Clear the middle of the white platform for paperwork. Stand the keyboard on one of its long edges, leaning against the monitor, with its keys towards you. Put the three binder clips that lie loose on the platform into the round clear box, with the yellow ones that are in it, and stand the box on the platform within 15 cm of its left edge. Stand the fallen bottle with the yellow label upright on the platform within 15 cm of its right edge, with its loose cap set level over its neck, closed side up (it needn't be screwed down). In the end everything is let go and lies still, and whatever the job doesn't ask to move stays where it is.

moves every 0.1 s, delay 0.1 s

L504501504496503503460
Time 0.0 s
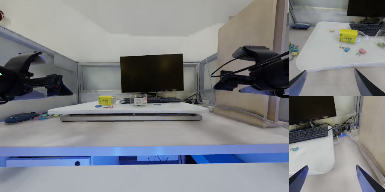C502 R573497324505522597599512492088 L422500322505527596600490497088

L509501509492505506460
L516496517489510510468
L519492522487513513487
L521494525485516514500
L523497525484518514500
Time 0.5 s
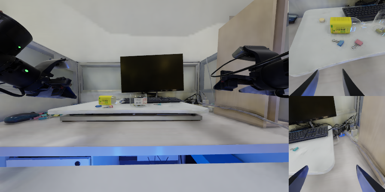C502 R573497324505522597599512492088 L429502328513549586599502484043

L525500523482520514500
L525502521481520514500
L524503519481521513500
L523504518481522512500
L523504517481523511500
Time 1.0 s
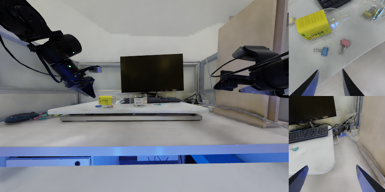C502 R573497324505522597599512492088 L441502341524576561587512452043

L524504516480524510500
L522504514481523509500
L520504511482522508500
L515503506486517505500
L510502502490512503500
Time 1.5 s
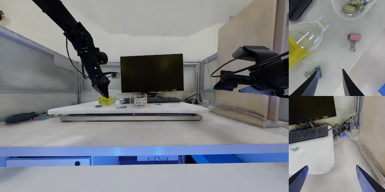C502 R573497324505522597599512492088 L452504352527592528564505423043

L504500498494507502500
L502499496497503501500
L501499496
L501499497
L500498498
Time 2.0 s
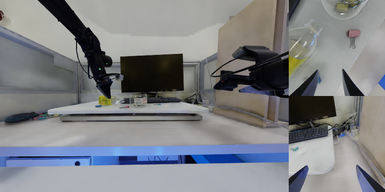C502 R573497324505522597599512492088 L454505352526594520557501418043

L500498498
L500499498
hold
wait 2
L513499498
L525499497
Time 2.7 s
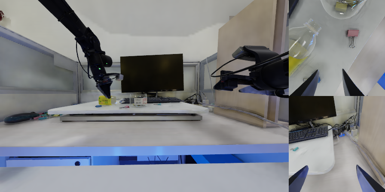C502 R573497324505522597599512492088 L455504352527595519557500418043

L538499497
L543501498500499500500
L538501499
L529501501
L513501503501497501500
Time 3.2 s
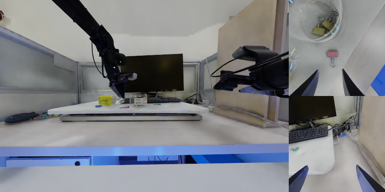C502 R573497324505522597599512492088 L473504349528594517554499416043

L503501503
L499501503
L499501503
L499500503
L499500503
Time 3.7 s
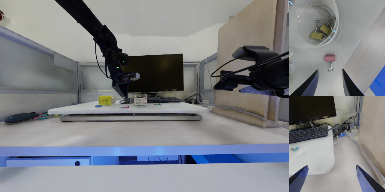C502 R573497324505522597599512492088 L475504349528594518555500417043

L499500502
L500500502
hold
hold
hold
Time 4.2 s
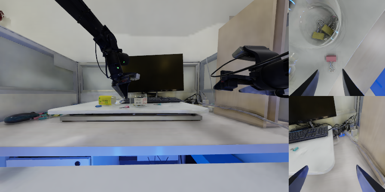C502 R573497324505522597599512492088 L475504350527594519556500417043

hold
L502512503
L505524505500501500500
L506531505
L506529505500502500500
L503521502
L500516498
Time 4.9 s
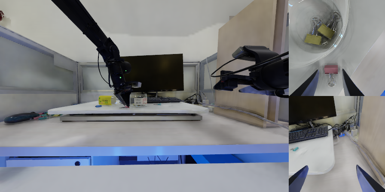C502 R573497324505522597599512492088 L477515352527595518556500417043

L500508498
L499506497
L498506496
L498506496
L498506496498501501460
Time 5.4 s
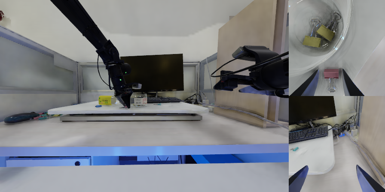C502 R573497324505522597599512492088 L478516352528594520556501417043

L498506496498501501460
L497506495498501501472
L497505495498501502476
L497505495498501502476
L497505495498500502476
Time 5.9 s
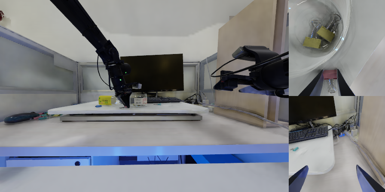C502 R573497324505522597599512492088 L478516353529593521555501416024

L498505495
L497505495
L497505495
L498505495
L497505495
L497505495
L498505495
L498505495
L497490495
L497475495
L503456502498497501490
L510440512500494499490
L516437519500489500490
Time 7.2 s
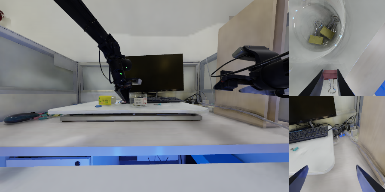C502 R573497324505522597599512492088 L478507353526595518556500417024

L517443520497485502490
L522472526496479503490
L525497532495475503490
L520515527496479503490
L513517518497484502490
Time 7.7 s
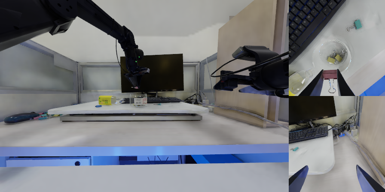C502 R573497324505522597599512492088 L490493368518596521576500435024

L506504510500491500490
L502497502501495499490
L501492500502498499490
L501489502503499498490
L502488502503499498490
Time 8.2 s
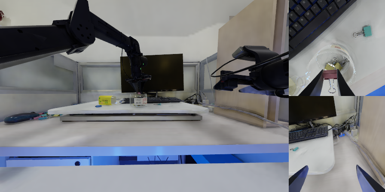C502 R573497324505522597599512492088 L492499370513597519582500443024

L502488502503499498490
L501491501
L500496500
L500497500
hold
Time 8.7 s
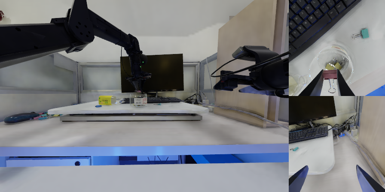C502 R573497324505522597599512492088 L492496371515597521583500444024

hold
hold
hold
L500513500
L500526501
L502530504
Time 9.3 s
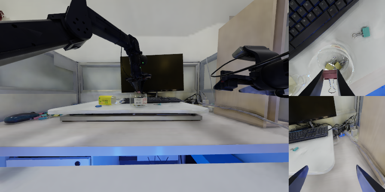C502 R573497324505522597599512492088 L492500370514597520583500444024

L503527505
L502514505503500499514
L501503505502500499510
L501497503502500499507
L500498502
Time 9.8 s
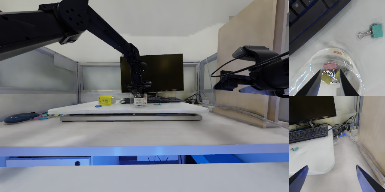C502 R573497324505522597599512492088 L492509370514597521583500444033

L500499502
hold
hold
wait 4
R495501505497498497460 L500486499
R490502510493495494460 L499472499
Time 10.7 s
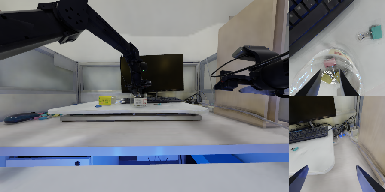C502 R572498324505524597599511492081 L492507371514596522583500444033

R482498518490490489469 L489464492502498499500
R477494525489487486487 L477469482502495499500
R472495529487484484500 L464471476505490498500
R471497530486482484500 L458472475510487495500
R469500529485480484500 L454480475512485494500
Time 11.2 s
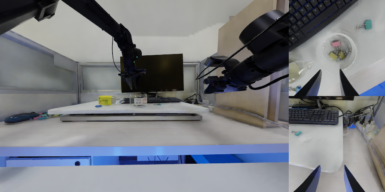C502 R563501333494547588599492511043 L482491363515595528587501450033

R468503528484479484500 L454485475512485494500
R468505526483477485500 L455491476512485494500
R469506525483476486500 L455497476512485494500
R468507524483475487500 L457502477512486495500
R468508522483475488500 L458504477511486495500
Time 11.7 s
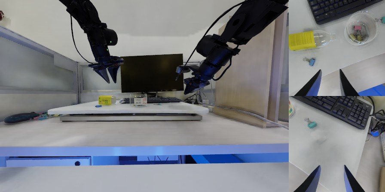C502 R549502347481572567585478548043 L457486347514586548596500472033

R468507521483474489500 L467504483509489496500
R468507521483473490500 L475503488507491497500
R468507520482472492500 L488502496504495498500
R468507519482472493500 L497501501
R471506515483474494500 L500501503
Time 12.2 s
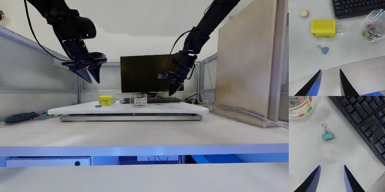C502 R535504362473590535555484582043 L444487339511580559599498485033

R474505512484476496500 L500502502
R481503505487482498500 L500502502
R487503499490487499500 L501501502
R493500495494492500500 L501501502
R496499494497496501500
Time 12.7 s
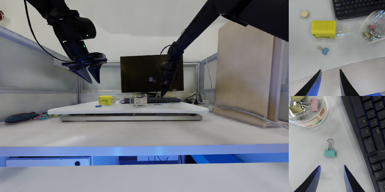C502 R526506370472595511529498596043 L444487340511579560599497486033

R498498494
R498498496
R498498496
R498498496
R498498497
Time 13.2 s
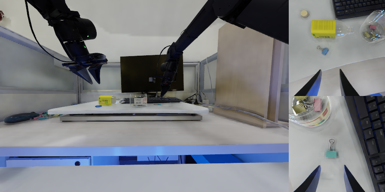C502 R526506369471595509527499596043 L444488340510580560599497486033

R499498498
R499498499
hold
hold
R497510501500498500500
R494522502500497500500
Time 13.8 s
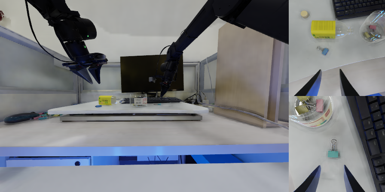C502 R525506368470595508526500597043 L444488340511580560599497486033

R492530503500496500500
R492533503500496500500
R496525502
R499518500
R501510500
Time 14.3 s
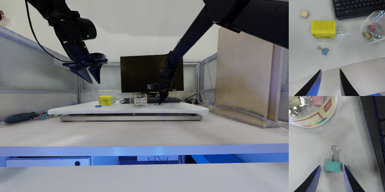C502 R523517369470595506521500598043 L444488340510580560599497486033

R501505500
R501505499
R501505499
R502505499499500499460
R502506499499500499460
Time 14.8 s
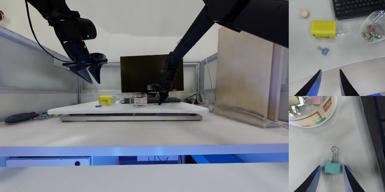C502 R523518369469595507521499598036 L444488340510580560599497486033

R502505498499500499473
R502505498498501499478
R502505498499500499478
R502504498499500499478
R502504498
R502504498
R502504498
R501504498
R502504498
R502504498
R502504498
R502504498
R502491498
R502477498
R494461499500502499490
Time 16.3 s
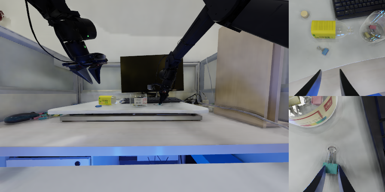C502 R523516368470595506521501598024 L444488340510580560599497486033

R486450500502503501490
R473448497502506502490
R466449496501509503490
R456460496501511504490
R451473495501513505490
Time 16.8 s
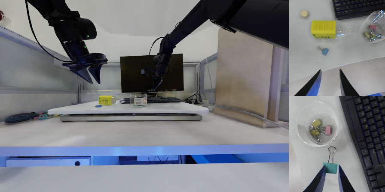C502 R511494369468594511527498596024 L444488340510580560599497486033

R450496497501513506490
R451512500501513507490
R462516505502512506490
R470512506503510506490
R484502507503506504490
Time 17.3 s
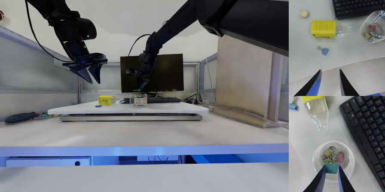C502 R489498366464592516542501591024 L444488340510580560599497486033

R493495507503503503490
R498493506503502502490
R499493506503501502490
R499493505503501501490
R499493505503501501490
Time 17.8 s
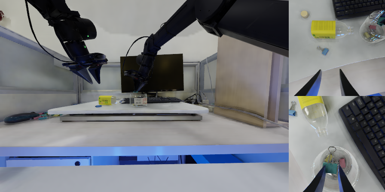C502 R487499366463591518545501589024 L444488340510580560599497486033

R499493504
R499495502
R499496501
R499497501
hold
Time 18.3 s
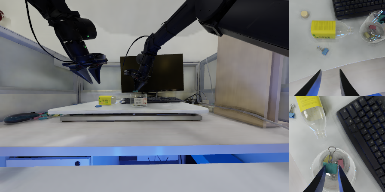C502 R487498367462590520546499589024 L444488340510580560599497486033

hold
hold
hold
R500513500
R499526501
R498532502
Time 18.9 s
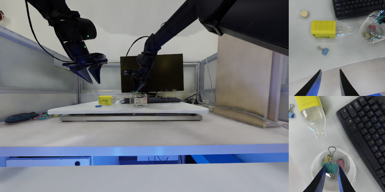C502 R487501367463591520546499589024 L444488340510580560599497486033

R497530503
R501524500499500499514
R506521497496501496511
R507517496496501496508
R503508498
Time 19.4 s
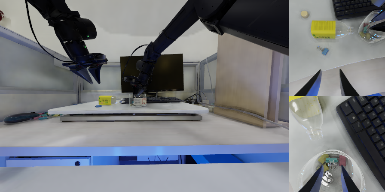C502 R486508368461590521546499589034 L444488340510580560599497486033

R501504500
R501502501
R501502501
R501502500
hold
hold
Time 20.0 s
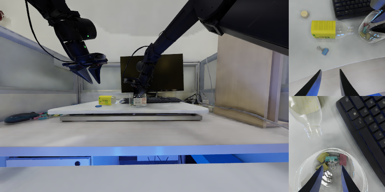C502 R486510368462590520546500589034 L444488340510580560599497486033

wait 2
R500486500
R500471500
R514466494501505501500
R530472486502510501500
R543480482504515502500 L509501506499498500495
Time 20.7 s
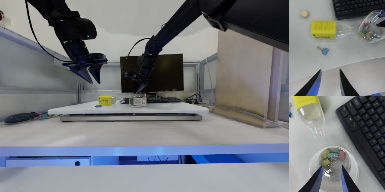C502 R489501366462590522549499587034 L444488340510580560599497486033

R549483485508519504500 L517503513498497500495
R551488485509521505500 L529505521495494501500
R552489486510521506500 L537506527494491501500
R551488485510521507500 L543507531493489501500
R551488485510521507500 L543508531492488501500
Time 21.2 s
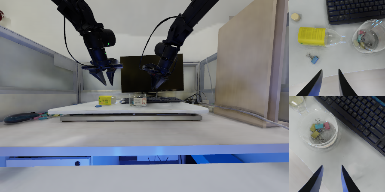C502 R514495355468584543573494568034 L458489350505583555600498494029

R550488486509520507500 L539508528493489501500
R549489486509519507500 L534508524493490501500
R537492489507515506500 L524506517494492501500
R526494493505511504500 L517505511495494502500
R512497498503506502500 L506502503497496502500
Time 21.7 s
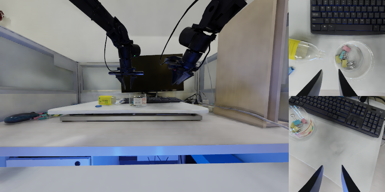C502 R536491347475575562590494543034 L476492364497588548600498508029

R504498501 L500502498498498502500
R501499502 L497501497
L498501498
L498501498
L498501498
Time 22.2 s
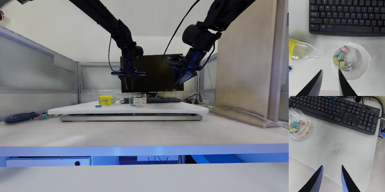C502 R537490347477574563592495540034 L477493365495589546599500511029

L499501498
hold
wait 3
L499508502
L499517505
L499522509
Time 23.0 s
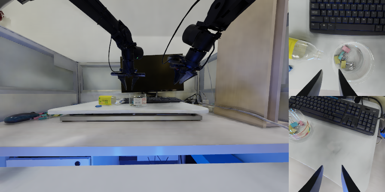C502 R537490347477573564592495539034 L477495364494589545599501511029

L498522510
L499520510
L500519509
L501512506
L502504503
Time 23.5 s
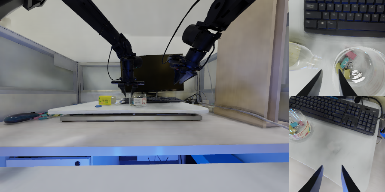C502 R537490347477573564592495539034 L475505368493589545599502512029

L502500501
L502500501
L502500501500501498471
L502500501500501499471
L501500500500501499485
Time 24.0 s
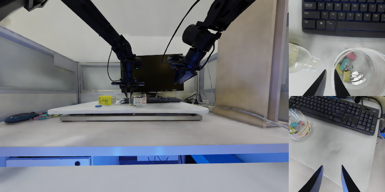C502 R537490347477573564592495539034 L476505368494589546599501512011

L500499500500501499495
L500499500500501499495
L501499500500500499495
hold
hold
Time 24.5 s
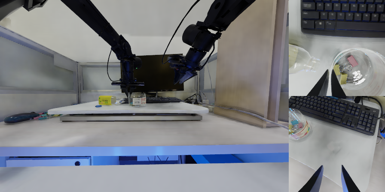C502 R537490347477573564592495539034 L476505368495589546599500511006

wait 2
L500487499
L500474499
L497461494500500501495
L495457488
L486456478498501501495
L479456471498502502495
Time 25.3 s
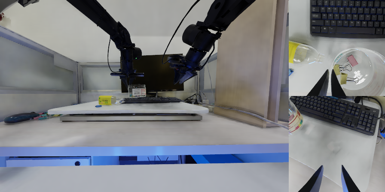C502 R537490347477573564592495539034 L475491366496589545600500510006

L463469473497506502495
L450484479497509501495
L442497486496510501495
L444501489497511501495
L447503491498513500495
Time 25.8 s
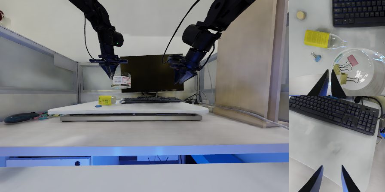C502 R537490347477573564592495539034 L453481355499591540600500501006

L447503492498513500495
L446507496499513500495
L446510499500513500495
L448515503502513500495
L449517507505513500495
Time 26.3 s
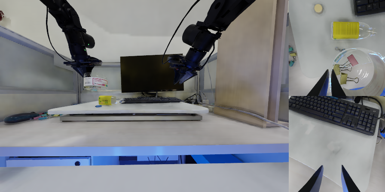C502 R537490347477573564592495539034 L425484352506593537599499485006

L451520511506513500495
L451521515507513500495
L458525514506512500495
L464526512505510500495
L481525509503507500495
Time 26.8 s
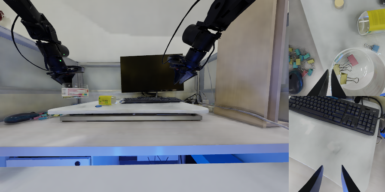C502 R537490347477573564592495539034 L401495357512590542596500471006

L495525506502504499495
L502520504501503499495
L501515503
L501507503
L502503503
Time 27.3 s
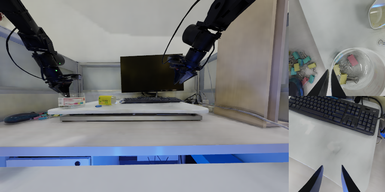C502 R537490347477573564592495539034 L398505358514589542594501467006

L502501502
L502501502
L502502501501500499523
L502501501501500499523
L501501501500500499515
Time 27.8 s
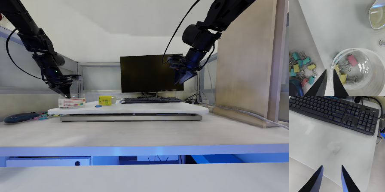C502 R537490347477573564592495539034 L398505358514589543594501467018

hold
hold
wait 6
L500485500
L500470500
L509466498497494498515
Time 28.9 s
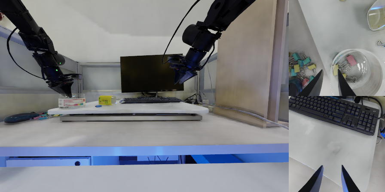C502 R537490347477573564592495539034 L398502359515589543594500466027

L518468494492487496515
L527476492488479496508
L530482490486473496500
L531487490486469497500
L529490491487467499500
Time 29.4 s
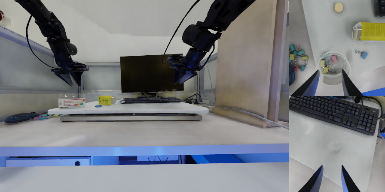C502 R537490347477573564592495539034 L410488358511593534599492491041

L530499491491466501500
L531505492494465503500
L533517494498464505500
L533527495500464506500
L532533496502464506500
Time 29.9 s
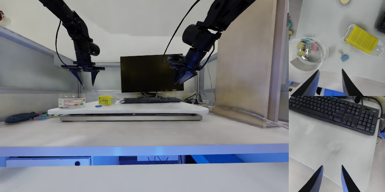C502 R537490347477573564592495539034 L428491354494597525592496539041

L530534498504465506500
L522527499504471506500
L515521500504477505500
L504510501503486504500
L496503501502493504500
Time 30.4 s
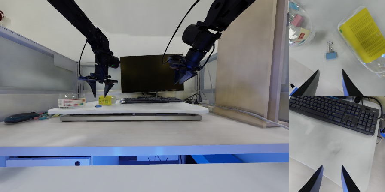C502 R537490347477573564592495539034 L442504351479596521568499573041

L494499501502497503500
L494499500501499503500
L495499500501499503500
L495499500501499503500
L496499500
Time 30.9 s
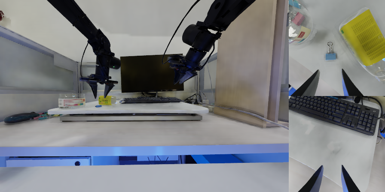C502 R537490347477573564592495539034 L442505352477595521566499576041

L497499499
L498500499
hold
hold
hold
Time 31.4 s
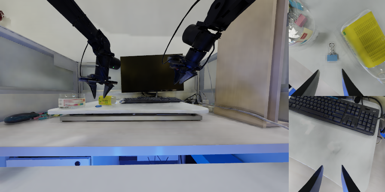C502 R537490347477573564592495539034 L441505351475595521565500576041

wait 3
L498511503
L496523505
L495529507
L495530507
L498520505
L501512503
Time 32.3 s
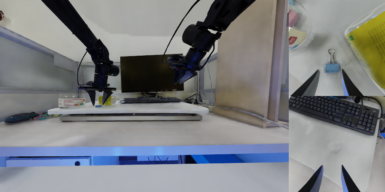C502 R537490347477573564592495539034 L439514353475594521564500577041

L502506502
L502505500
L502504500499500500460
L501503500499500500460
L502503500499501500474
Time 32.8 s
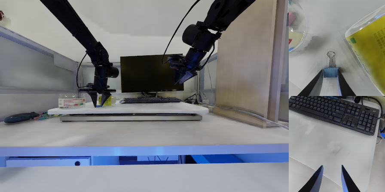C502 R537490347477573564592495539034 L438516353475594522564499577025

L502503500499501500477
L502503500499500499477
L502502499499500499477
L502502499
L502502499
L502502499
L501502499
L501502499
L502502499
L502502499
L501501499
L501489499
L501477499
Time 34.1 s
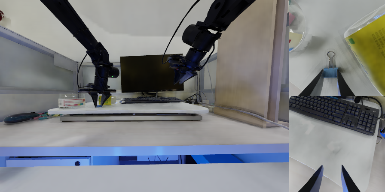C502 R537490347477573564592495539034 L439516353475594521564500577024

L494461498499499500490
L487449498500497499490
L476445496498493497490
L468446494496491496490
L461454491494489494490
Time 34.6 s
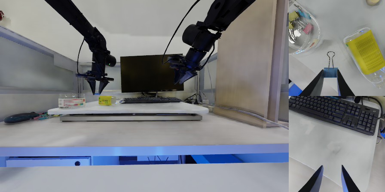C502 R537490347477573564592495539034 L435498354479596517560499580024

L457460489493489493490
L455487490493487491490
L455511490494487490490
L466519494496490492490
L475515498498493495490
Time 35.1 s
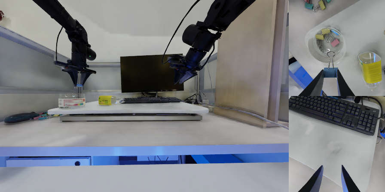C502 R537490347477573564592495539034 L415491350492600503540500592024

L488506500500497497490
L495500500
L498497500
L498497500
L497497500
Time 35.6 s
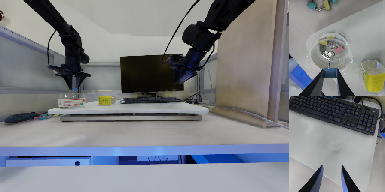C502 R537490347477573564592495539034 L410494350497600502536500593024

L497496500
L498497500
L498497500
L498497500
L499498500
L499499499
hold
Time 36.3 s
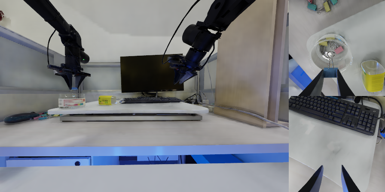C502 R537490347477573564592495539034 L410494350496600502536499593024

hold
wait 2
L500509500
L500518500
L500524502
L499525503
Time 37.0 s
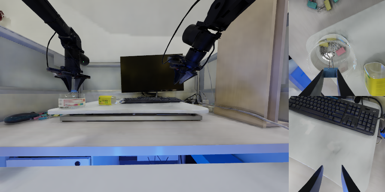C502 R537490347477573564592495539034 L410498349496600501536501593024

L499523504
L499520504
L499512504502500501514
L499505503501500501511
L500501502501500500508
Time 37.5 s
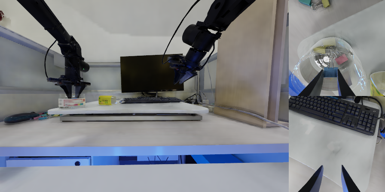C502 R537490347477573564592495539034 L410507350495600502536500593029

hold
hold
hold
hold
hold
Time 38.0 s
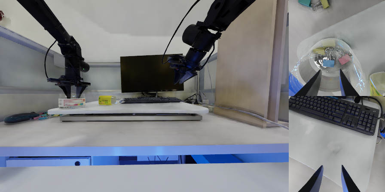C502 R537490347477573564592495539034 L410507350495600503536499593033

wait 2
R511499493502503501500 L501486500
R521498486505506503500 L500471500
R534495479509511504500 L503466501499505501540
R542492476511513505500 L507468500498511501540
R546492474511514505500 L510483500498521502539
R544493473511514505500 L511496502497528504521
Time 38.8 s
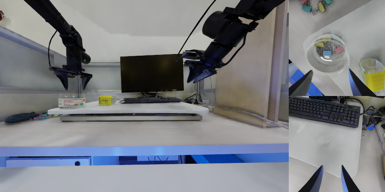C502 R552489338484564575597495525034 L412494352495600505545498589072

R533495478509510505500 L511502505497531505509
R524497483506507504500 L511502507498532505500
R511499491502503502500 L511502507498532505500
R502501497 L511502507498532504500
R498502499 L511502507498532505500
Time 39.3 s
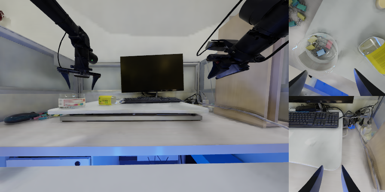C502 R565486330493554584600498510034 L418494355493600505582503558087

L511502508498533505500
L512502508498533505500
L512502508498532505500
L512501509498532505500
L512502509498532505500
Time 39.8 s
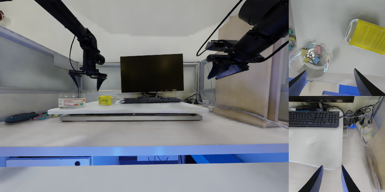C502 R565486330493554584599498510034 L425494359490599508599509510087

L512502508498532506500
L512502508498532506500
L512501509498532506500
L512502509498532505500
L512502509497533506500
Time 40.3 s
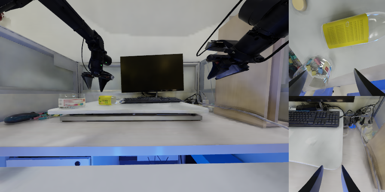C502 R565487330492555583599498510034 L432495363488599510590515460087

L512502509498533506500
L513502508497532506500
L513501509497532506500
L513502509497532506500
L512502508497532507500
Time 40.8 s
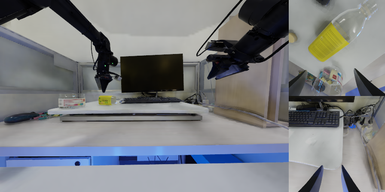C502 R565487330492555583599498510034 L439495367487598513558518420087

L513502508497532507500
L513502508497532507500
L513502508497531507500
L512502508497530507500
L510502506497524506500
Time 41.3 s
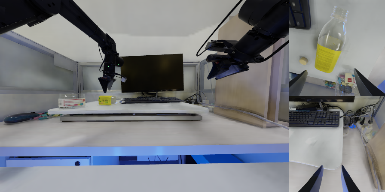C502 R565487330492555583599498510034 L446496370485598516510518402087

L507502504497519505500
L504501503498514504500
L503501503499511503500
L502501502499506502500
L502501502
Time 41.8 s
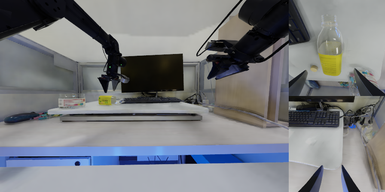C502 R565487330492555583599498510034 L449496372484597517485515402087

L501502501
L500502500
hold
L498512502
L496523504
L494529507
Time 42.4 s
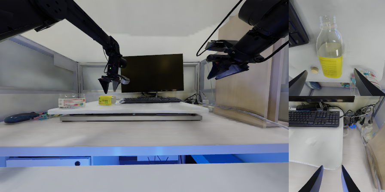C502 R565487330492555583599498510034 L450499372483597516483514402087

L493529509
L494527509502501499500
L495525508
L498514506
L500505504
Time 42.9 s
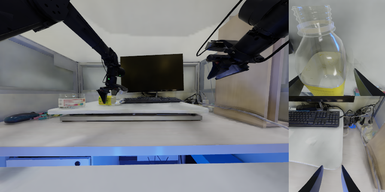C502 R565487330492555583599498510034 L446512374483597517482514403087

L501501502
hold
L501501501500500499460
L500501501500500500460
L500501500500500500460
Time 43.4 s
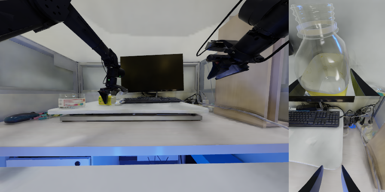C502 R565487330492555583599498510034 L446512375483597518482515403064

L500500500500500500460
L500500500500500500460
L500500500500500500460
L500500500500500500460
hold
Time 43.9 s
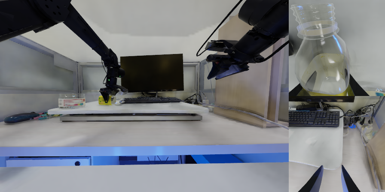C502 R565487330492555583599498510034 L446512375483597518482515403052

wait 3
L500486500
L500471500
L509462497502498497490
L518462493504497494490
L538474490509494485490
L554484490515490478490
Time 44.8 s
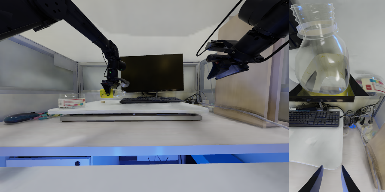C502 R565487330492555583599498510034 L451501374488597521484519403052

L564492492516489473490
L567493495516489471490
L567491496514490469490
L567489496513491467490
L568488495510493466490
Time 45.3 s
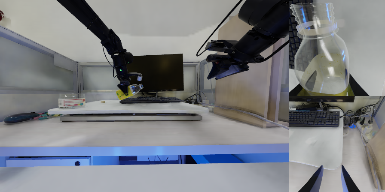C502 R565487330492555583599498510034 L479499367522589540510539408052

L568487495508494465490
L569486495506497465490
L569485494504498465490
L569485494502501465490
L568488492500503465490
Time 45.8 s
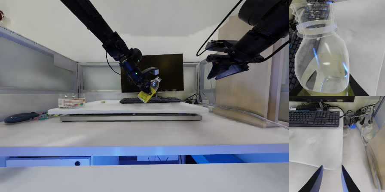C502 R565487330492555583599498510034 L509498362559565548534534412052

L567488491498505466490
L567485490497507466490
L561484490496508469490
L555482492496509472490
L540482495497507479490
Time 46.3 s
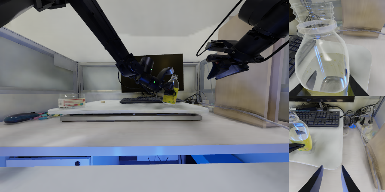C502 R565487330492555583599498510034 L539499357587534537536510407052

L527484496498505485490
L514486498500502491490
L506488499501501494490
L503489500501501496490
L503491500501500497490
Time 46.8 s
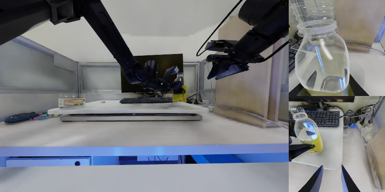C502 R565487330492555583599498510034 L547497356593521531532501405052

L502492500
L502492501
L502494501
L502495500
L501497500
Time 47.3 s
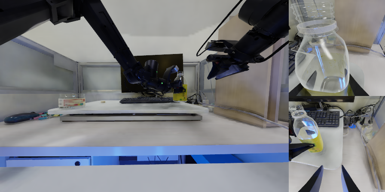C502 R565487330492555583599498510034 L548495356593520531532501405052

hold
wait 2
L500505502499500498490
L500512502497501495490
L500514502497501496490
L499514501497501497490
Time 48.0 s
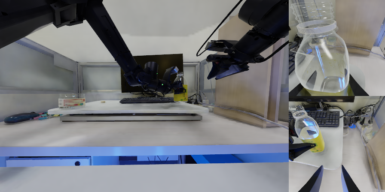C502 R565487330492555583599498510034 L548497356594516531532498405052

L499509499
L499509499
L499507499
L498506499
L498504499
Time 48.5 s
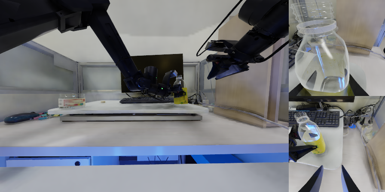C502 R565487330492555583599498510034 L548500356594514531532496405052

L498504499
L499504499499500501537
L499504499499500501537
L499503500499500501529
L499503500499500500510
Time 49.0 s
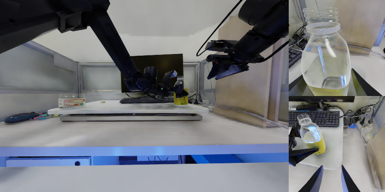C502 R565487330492555583599498510034 L548500356594514531532496405081

L499503500
hold
hold
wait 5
R506499497502502500500 L487496495
R512498493503503501500 L474492491
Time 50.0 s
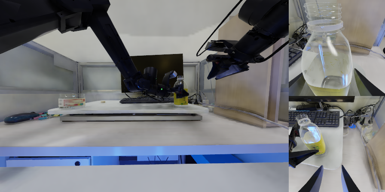C502 R565487330492554584599499510034 L547502356594515531532495405087

R514498492503503501500 L462483487500499500460
R511499492503503500500 L456474485501498499460
R506500495 L453473478498491501473
R502501498 L453474471494484504492
L449476475492479505500
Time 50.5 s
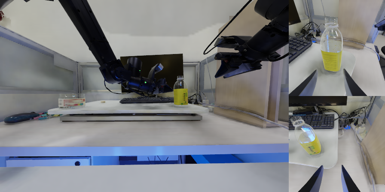C502 R570486327496550586600500505034 L527494347591519537539492408047

L444482480490477506500
L439492494488474507500
L437498504487472508500
L434505513487472508500
L432507518487472508500
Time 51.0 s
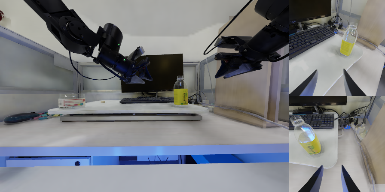C502 R570486327496550586600499505034 L499485342569533564571485431047

L433508519488473508500
L433506518489473508500
L435505521490472507500
L436506523491472507500
L438511530492475507500
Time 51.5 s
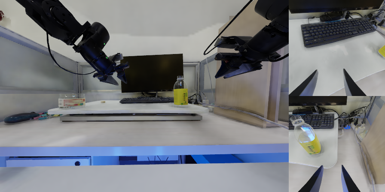C502 R570486327496550586600499505034 L468487352532551580595485471047

L441515535493477506500
L446519541494480506500
L451519546495482506500
L454520548495483505500
L455519549496483505500
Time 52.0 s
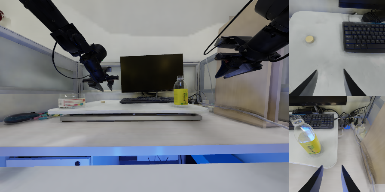C502 R570486327496550586600499505034 L442496371500562579600492506047

L458517545496484505500
L461517541496484505500
L470513529497488504500
L477510519497491504500
L487503509498495503500
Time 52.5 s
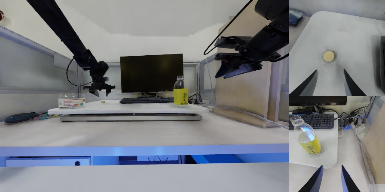C502 R570486327496550586600499505034 L426504391479565573596499528047

L494500502499497502500
L497499499
L497499499
L497499499
L497500499
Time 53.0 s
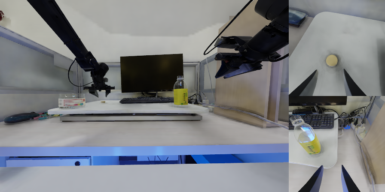C502 R570486327496550586600499505034 L424505393477565572595500531047

L498500499
hold
hold
hold
hold
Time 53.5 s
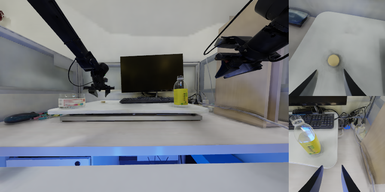C502 R570486327496550586600499505034 L423505393475566571595501532047

L499506505
L498513510
L496517513
L496516515
L496514515
L498514514
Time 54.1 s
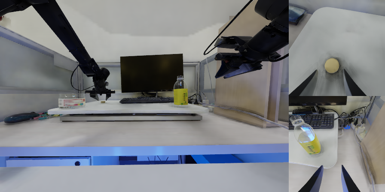C502 R570486327496550586600499505034 L422512397474566570594502533047

L500510509
L501506504
L501503501
L501502500
L500502500500501500460
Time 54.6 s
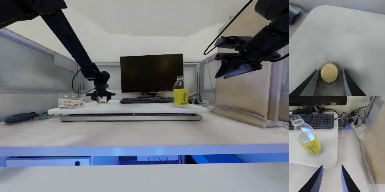C502 R570486327496550586600499505034 L422515400474565571594501533047

L500502500500501500460
L501502500500501500468
L501502500500502499472
L500502499500501499472
L500502499499501499472
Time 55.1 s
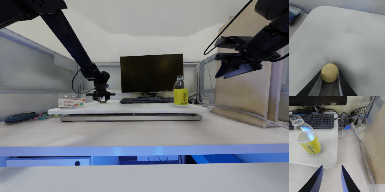C502 R570486327496550586600499505034 L422515400475565572595501533029

L500502499
L501502498
L501502498
L501502498
L501502498
L500502498
L500502498
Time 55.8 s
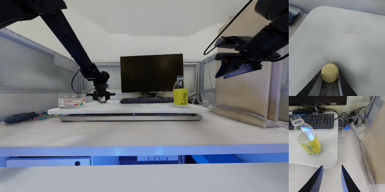C502 R570486327496550586600499505034 L422515400476565572595500532029

L500502499
L500502499
L500502499
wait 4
L500486499
L500471499
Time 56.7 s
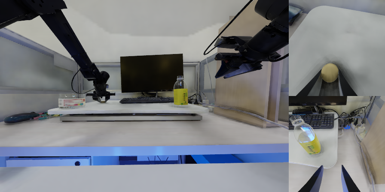C502 R570486327496550586600499505034 L422515400476566571595500532029

L515459495501504501490
L530448495505509500490
L549453490506515500490
L558463485505518500490
L561471482504519500490
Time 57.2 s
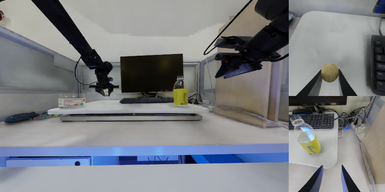C502 R570486327496550586600499505034 L435502393487569571598501517029

L561472482504519500490
L560470483505519500490
L561469483505519499490
L561469482505519499490
L562468483505519499490
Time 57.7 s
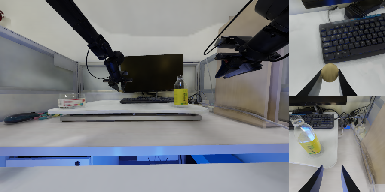C502 R570486327496550586600499505034 L465495381511571570599501484029

L562466483506519498490
L562467482506518498490
L562468482505518498490
L563469482505519497490
L562472481504519498490
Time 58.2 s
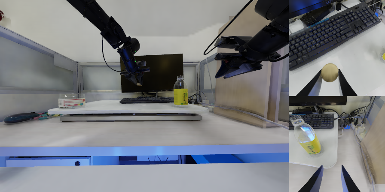C502 R570486327496550586600499505034 L495485369533570563588500453029

L563472481505519498490
L563471480505519497490
L562471480505519497490
L552474484505516497490
L543477488505513497490
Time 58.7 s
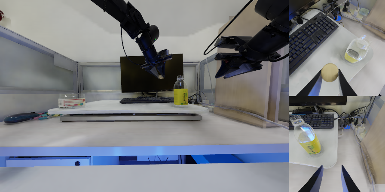C502 R570486327496550586600499505034 L524477357553570549568500427029

L530481494504509497490
L523483497504506497490
L514485501504503496490
L508486503504501496490
L505486505504499496490
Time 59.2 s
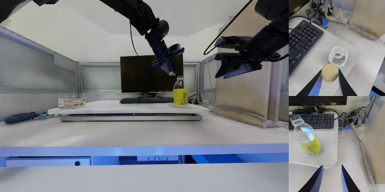C502 R570486327496550586600499505034 L534475352558570542559499419029

L505486506505499496490
L505486506505499496490
L505486506505499496490
L504488505504499497490
L502491504503500498490
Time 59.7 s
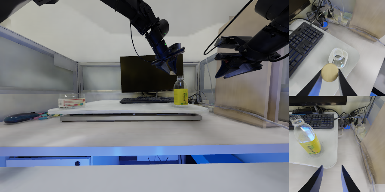C502 R570486327496550586600499505034 L535473353559568543559500419029

L501495502
L500498501
hold
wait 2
L508501502501499499490
L515503504
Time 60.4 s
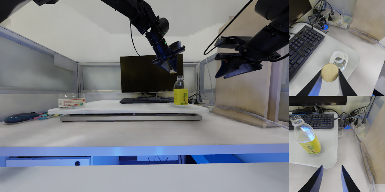C502 R570486327496550586600499505034 L536471354560566545559501419029

L521504504
L521508503
L516509502
L512509502
L506509501
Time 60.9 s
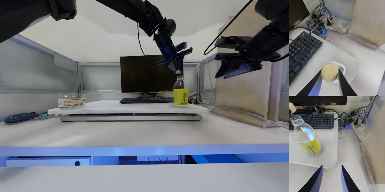C502 R570486327496550586600499505034 L545472356561564546559502419029

L501510499
L500511499
L500509499
L501505500
L501504500
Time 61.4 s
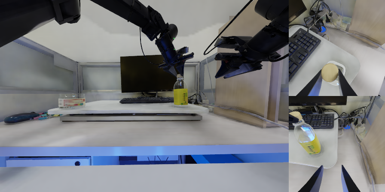C502 R570486327496550586600499505034 L546477356560566545559502419029

L501505500
L500507500
L499507499
L499507498
L498507498
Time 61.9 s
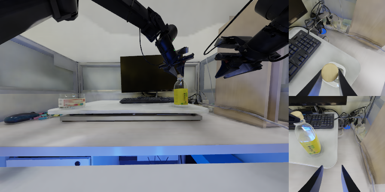C502 R570486327496550586600499505034 L546477356562564547559502419029

L498507498
L498507498498500501520
L498507498498500501520
L499506499499500501516
hold
hold
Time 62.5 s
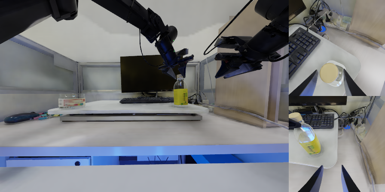C502 R570486327496550586600499505034 L545479356560565546559502419047

hold
hold
hold
hold
hold
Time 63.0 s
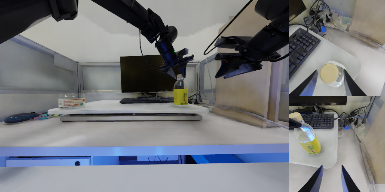C502 R570486327496550586600499505034 L546479356561565546559502419047

hold
R499491511499498501540 L495487496
R497483521498497503540 L490473492
R493471536499495504539 L473470501498496498540
R491465544499494505521 L459471512497492495540
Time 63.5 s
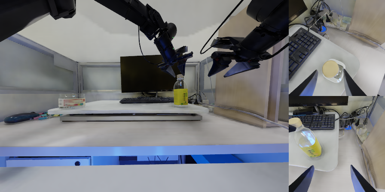C502 R569483332493553585600501507073 L543474355561565546559501419054

R490468552498494506509 L447484526496487495525
R489474555497493508500 L444493532496485494507
R488485558496493509500 L445495533496485493500
R488491559496493509500 L447493532496486492500
R488497559495493509500 L447498532496486492500
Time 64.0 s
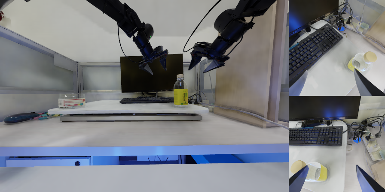C502 R565472359480557580598512516087 L517468368555563555575491435086

R488499558496493509500 L448505532496486492500
R488510555495493509500 L450515531496487492500
R488519553495493508500 L452521530498487493500
R490530547496494507500 L455527528499488493500
R491536542497495507500 L457529528500489493500
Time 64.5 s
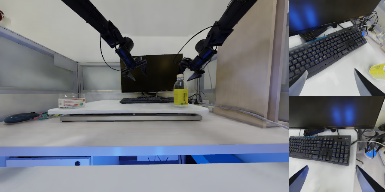C502 R561479387465560572593526524087 L490476384547562563587478456086

R492539537498495506500 L458530529500489492500
R492539534499496506500 L458531530500489492500
R493529525499497505500 L460533528499490493500
R494519519500497504500 L462533525499490494500
R496504510501498503500 L472524520499492495500
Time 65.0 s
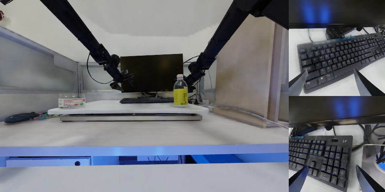C502 R559499403457561566590535526087 L468493397541558570591468474086

R497497504 L481517515500495496500
R497494501 L492508507
R498495500 L498503502
R498496500
R498496500 L502501500
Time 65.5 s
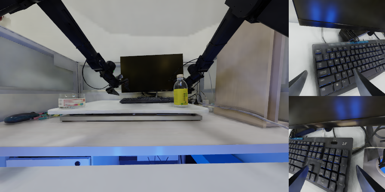C502 R558500405456560567589536527087 L461498401539557573591464480086

R498497500 L502501500
R499498500 L502501500
hold
hold
hold
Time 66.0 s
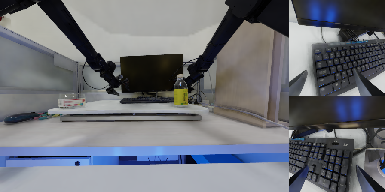C502 R558499405455559567589536528087 L461499401539557572591464480086

hold
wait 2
R499509504 L500509505
R497518509 L501518510
R496524512 L500524512
R496525513 L500522512
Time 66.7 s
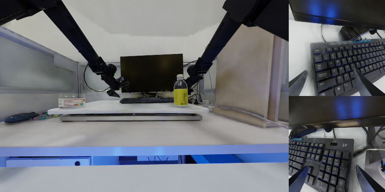C502 R557503407454559566589537528087 L462504403539558572591464480086

R498518512 L500515511
R499513509 L499510509
R498506506 L500503505
R497502504 L502499503
R491501502 L508498502
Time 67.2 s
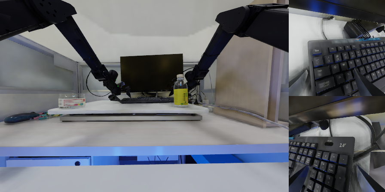C502 R555510410454559566588537528087 L463510407539558572591464479086

R486502501 L514499502
R483502500 L518500501
R480502498 L519499501
R475500497 L524498499
R470498497501496502500 L530497498500504498500
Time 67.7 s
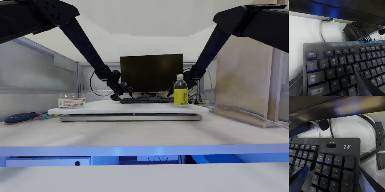C502 R553511411459561568591535524088 L465511409534558574593466484087

R472496496501494503500 L529497496500506497500
R474494495502493503500 L528496493500508496500
R474494495502492504500 L527495492500509495500
R474494495501492504500 L527495492500509495500
R474493495501492504500 L528495492500509495500
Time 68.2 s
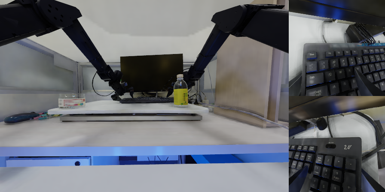C502 R552512411462562569592533521089 L466511410530559575594468488088

R474494495501492504500 L528495492500509495500
R475494495501492504500 L527495492500509495500
R475493495501491504500 L527495492500509495500
R475494495501492504500 L528495492500509495500
R475485491502492504500 L528486489501509495500
R475476488503492504500 L528477486502509496500
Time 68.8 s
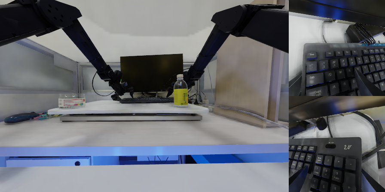C502 R552512411463562569592533520089 L466511410530559575594468488088

R475469486505491504500 L527469483503509496500
R477464489507491504500 L528462484505510495500
R477464490511492504500 L529459486510511495500
R477465491515492504500 L529459487515511496500
R477466494519492504500 L528458492519511496500
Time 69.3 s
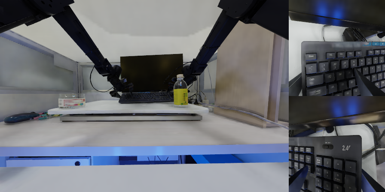C502 R551503407462558572592532523089 L465504405528557577595470488088

R477466496520492504500 L528455496521511496500
R478470498520493503500 L528459499522512496500
R479475499520494503500 L529464500523513496500
R479478499520494503500 L530468501522513496500
R479478499520494502500 L530469502522514497500
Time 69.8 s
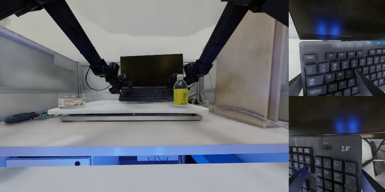C502 R550496407463539584592526529089 L464496406529539588595476480088

R478478500521494502500 L529472503522514497500
R477481500520494501500 L528475502522514498500
R478485500520494501500 L529477501521515498500
R480485500520495500500 L531477501522516498500
R480485499520495500500 L531477500521517499500
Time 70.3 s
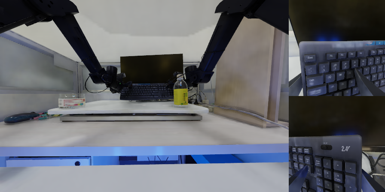C502 R550493409466516593593518531089 L464492411530515594595483473088

R480485499519494499500 L531476498521517499500
R481486497514494499500 L531476495516516499500
R481487495508493499500 L531477491511515500500
R481489495506493499500 L531479489508514500500
R481491495505493499500 L531482489506514500500
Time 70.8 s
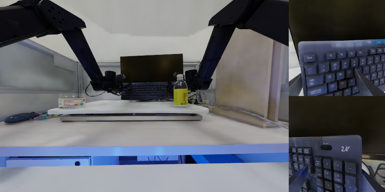C502 R550491410467502595594513532089 L464491414533501595594488468088

R481491495505493499500 L531482489506514500500
R481492495504493499500 L531483489506514500500
R481492495504493499500 L531482489506514500500
R481492495504493499500 L531482489506514500500
R481495499504493499500 L531484493506514500500
R481498504504493499500 L531485497506514500500
R481500506504493499500 L531488498505514500500
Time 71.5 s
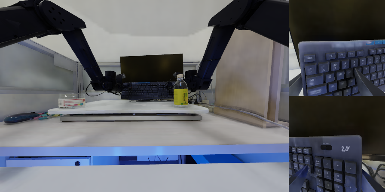C502 R550491411468502595594513532089 L464490415532500595594488468088

R481500506504492499500 L532490498505514500500
R481499507504492499500 L532489499505514500500
R481499507504492499500 L532488499505514499500
R481502502503492499500 L532494495505515499500
R482504497503492499500 L533499491504515500500
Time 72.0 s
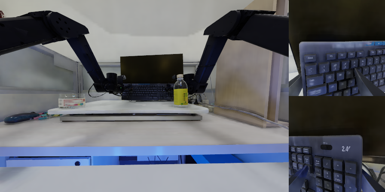C502 R550495417468501595594513532089 L464492420532500595594489468088

R482503495503493499500 L532500489505514500500
R482501495504493499500 L532497489505514499500
R482500495504493499500 L531500489504513499500
R482501495503493499500 L531502489502513500500
R482501495502493499500 L531501488501513500500
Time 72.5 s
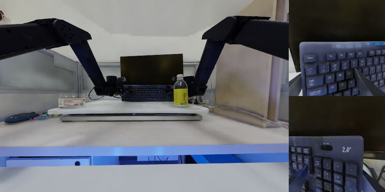C502 R550497417467500595594512532089 L464494420533496594594489467088

R482501495502493499500 L531501488500513501500
R482501495501493499500 L531501489500513501500
R482501495501493499500 L531502488500513501500
R482501495501493499500 L531502488500513501500
R482501495501493499500 L531501489500513500500
R483501495501493499500 L531502488500513500500
R482501495501493499500 L531501488500513501500
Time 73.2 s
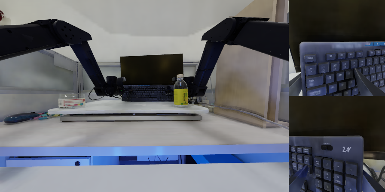C502 R550497417467499595594512533089 L464494420533495594594489467088

R482501495500493499500 L531501488500513501500
R482501495500493499500 L531502488500513501500
R493501495500493499500 L521502489500513501500
R504501495500493499500 L510502489500513501500
R509502495500493499500 L505502490500513501500
R515501497 L499502492499509500500
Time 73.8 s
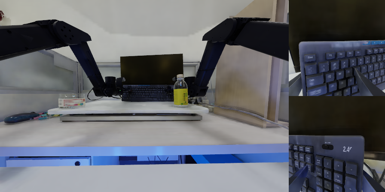C502 R549497416462499592592511538089 L464494419539495592592490461088

R521501499 L494500494499505500500
R526501500500504501500 L489497495
R531498490500506501500 L483492486
R534495480500507501500 L479489476
R535491477501507500500 L480486473
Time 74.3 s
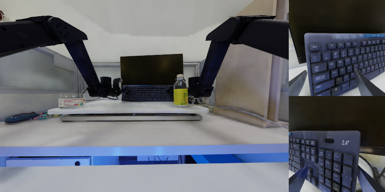C502 R552498411455500589589511545089 L460496414545498589589489455088

R534489478502507500500 L482486474
R526493488501507500500 L489490484
R520496498500507501500 L495493494
R517499503500507501500 L497496499
R517500504500507501500 L498496499
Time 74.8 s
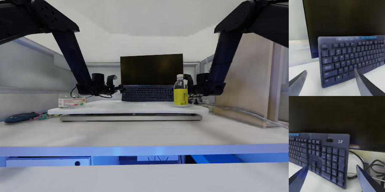C502 R558495403455499589589510545089 L455493407545496589589490455088

R517500504500507501500 L498496499
R517500504500507501500 L499497499
R514500503500506500500 L500498499
R509501502500504500500
R504500501
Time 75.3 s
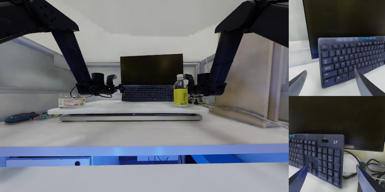C502 R561495404459498591591511541089 L455492407545496589589490455088

hold
hold
hold
hold
hold
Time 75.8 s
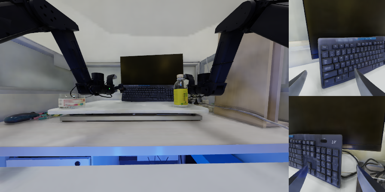C502 R561495404460498592591511540089 L455492406545496589589490455088

hold
hold
hold
hold
hold
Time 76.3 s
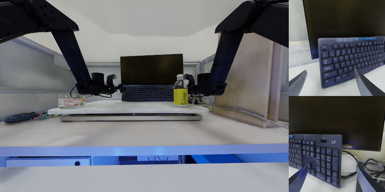C502 R561495404460498592591511540089 L455492406545496589589490455088

hold
hold
hold
hold
hold
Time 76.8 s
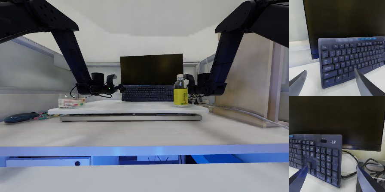C502 R561495404460498592591511540089 L455492406545496589589490455088

done
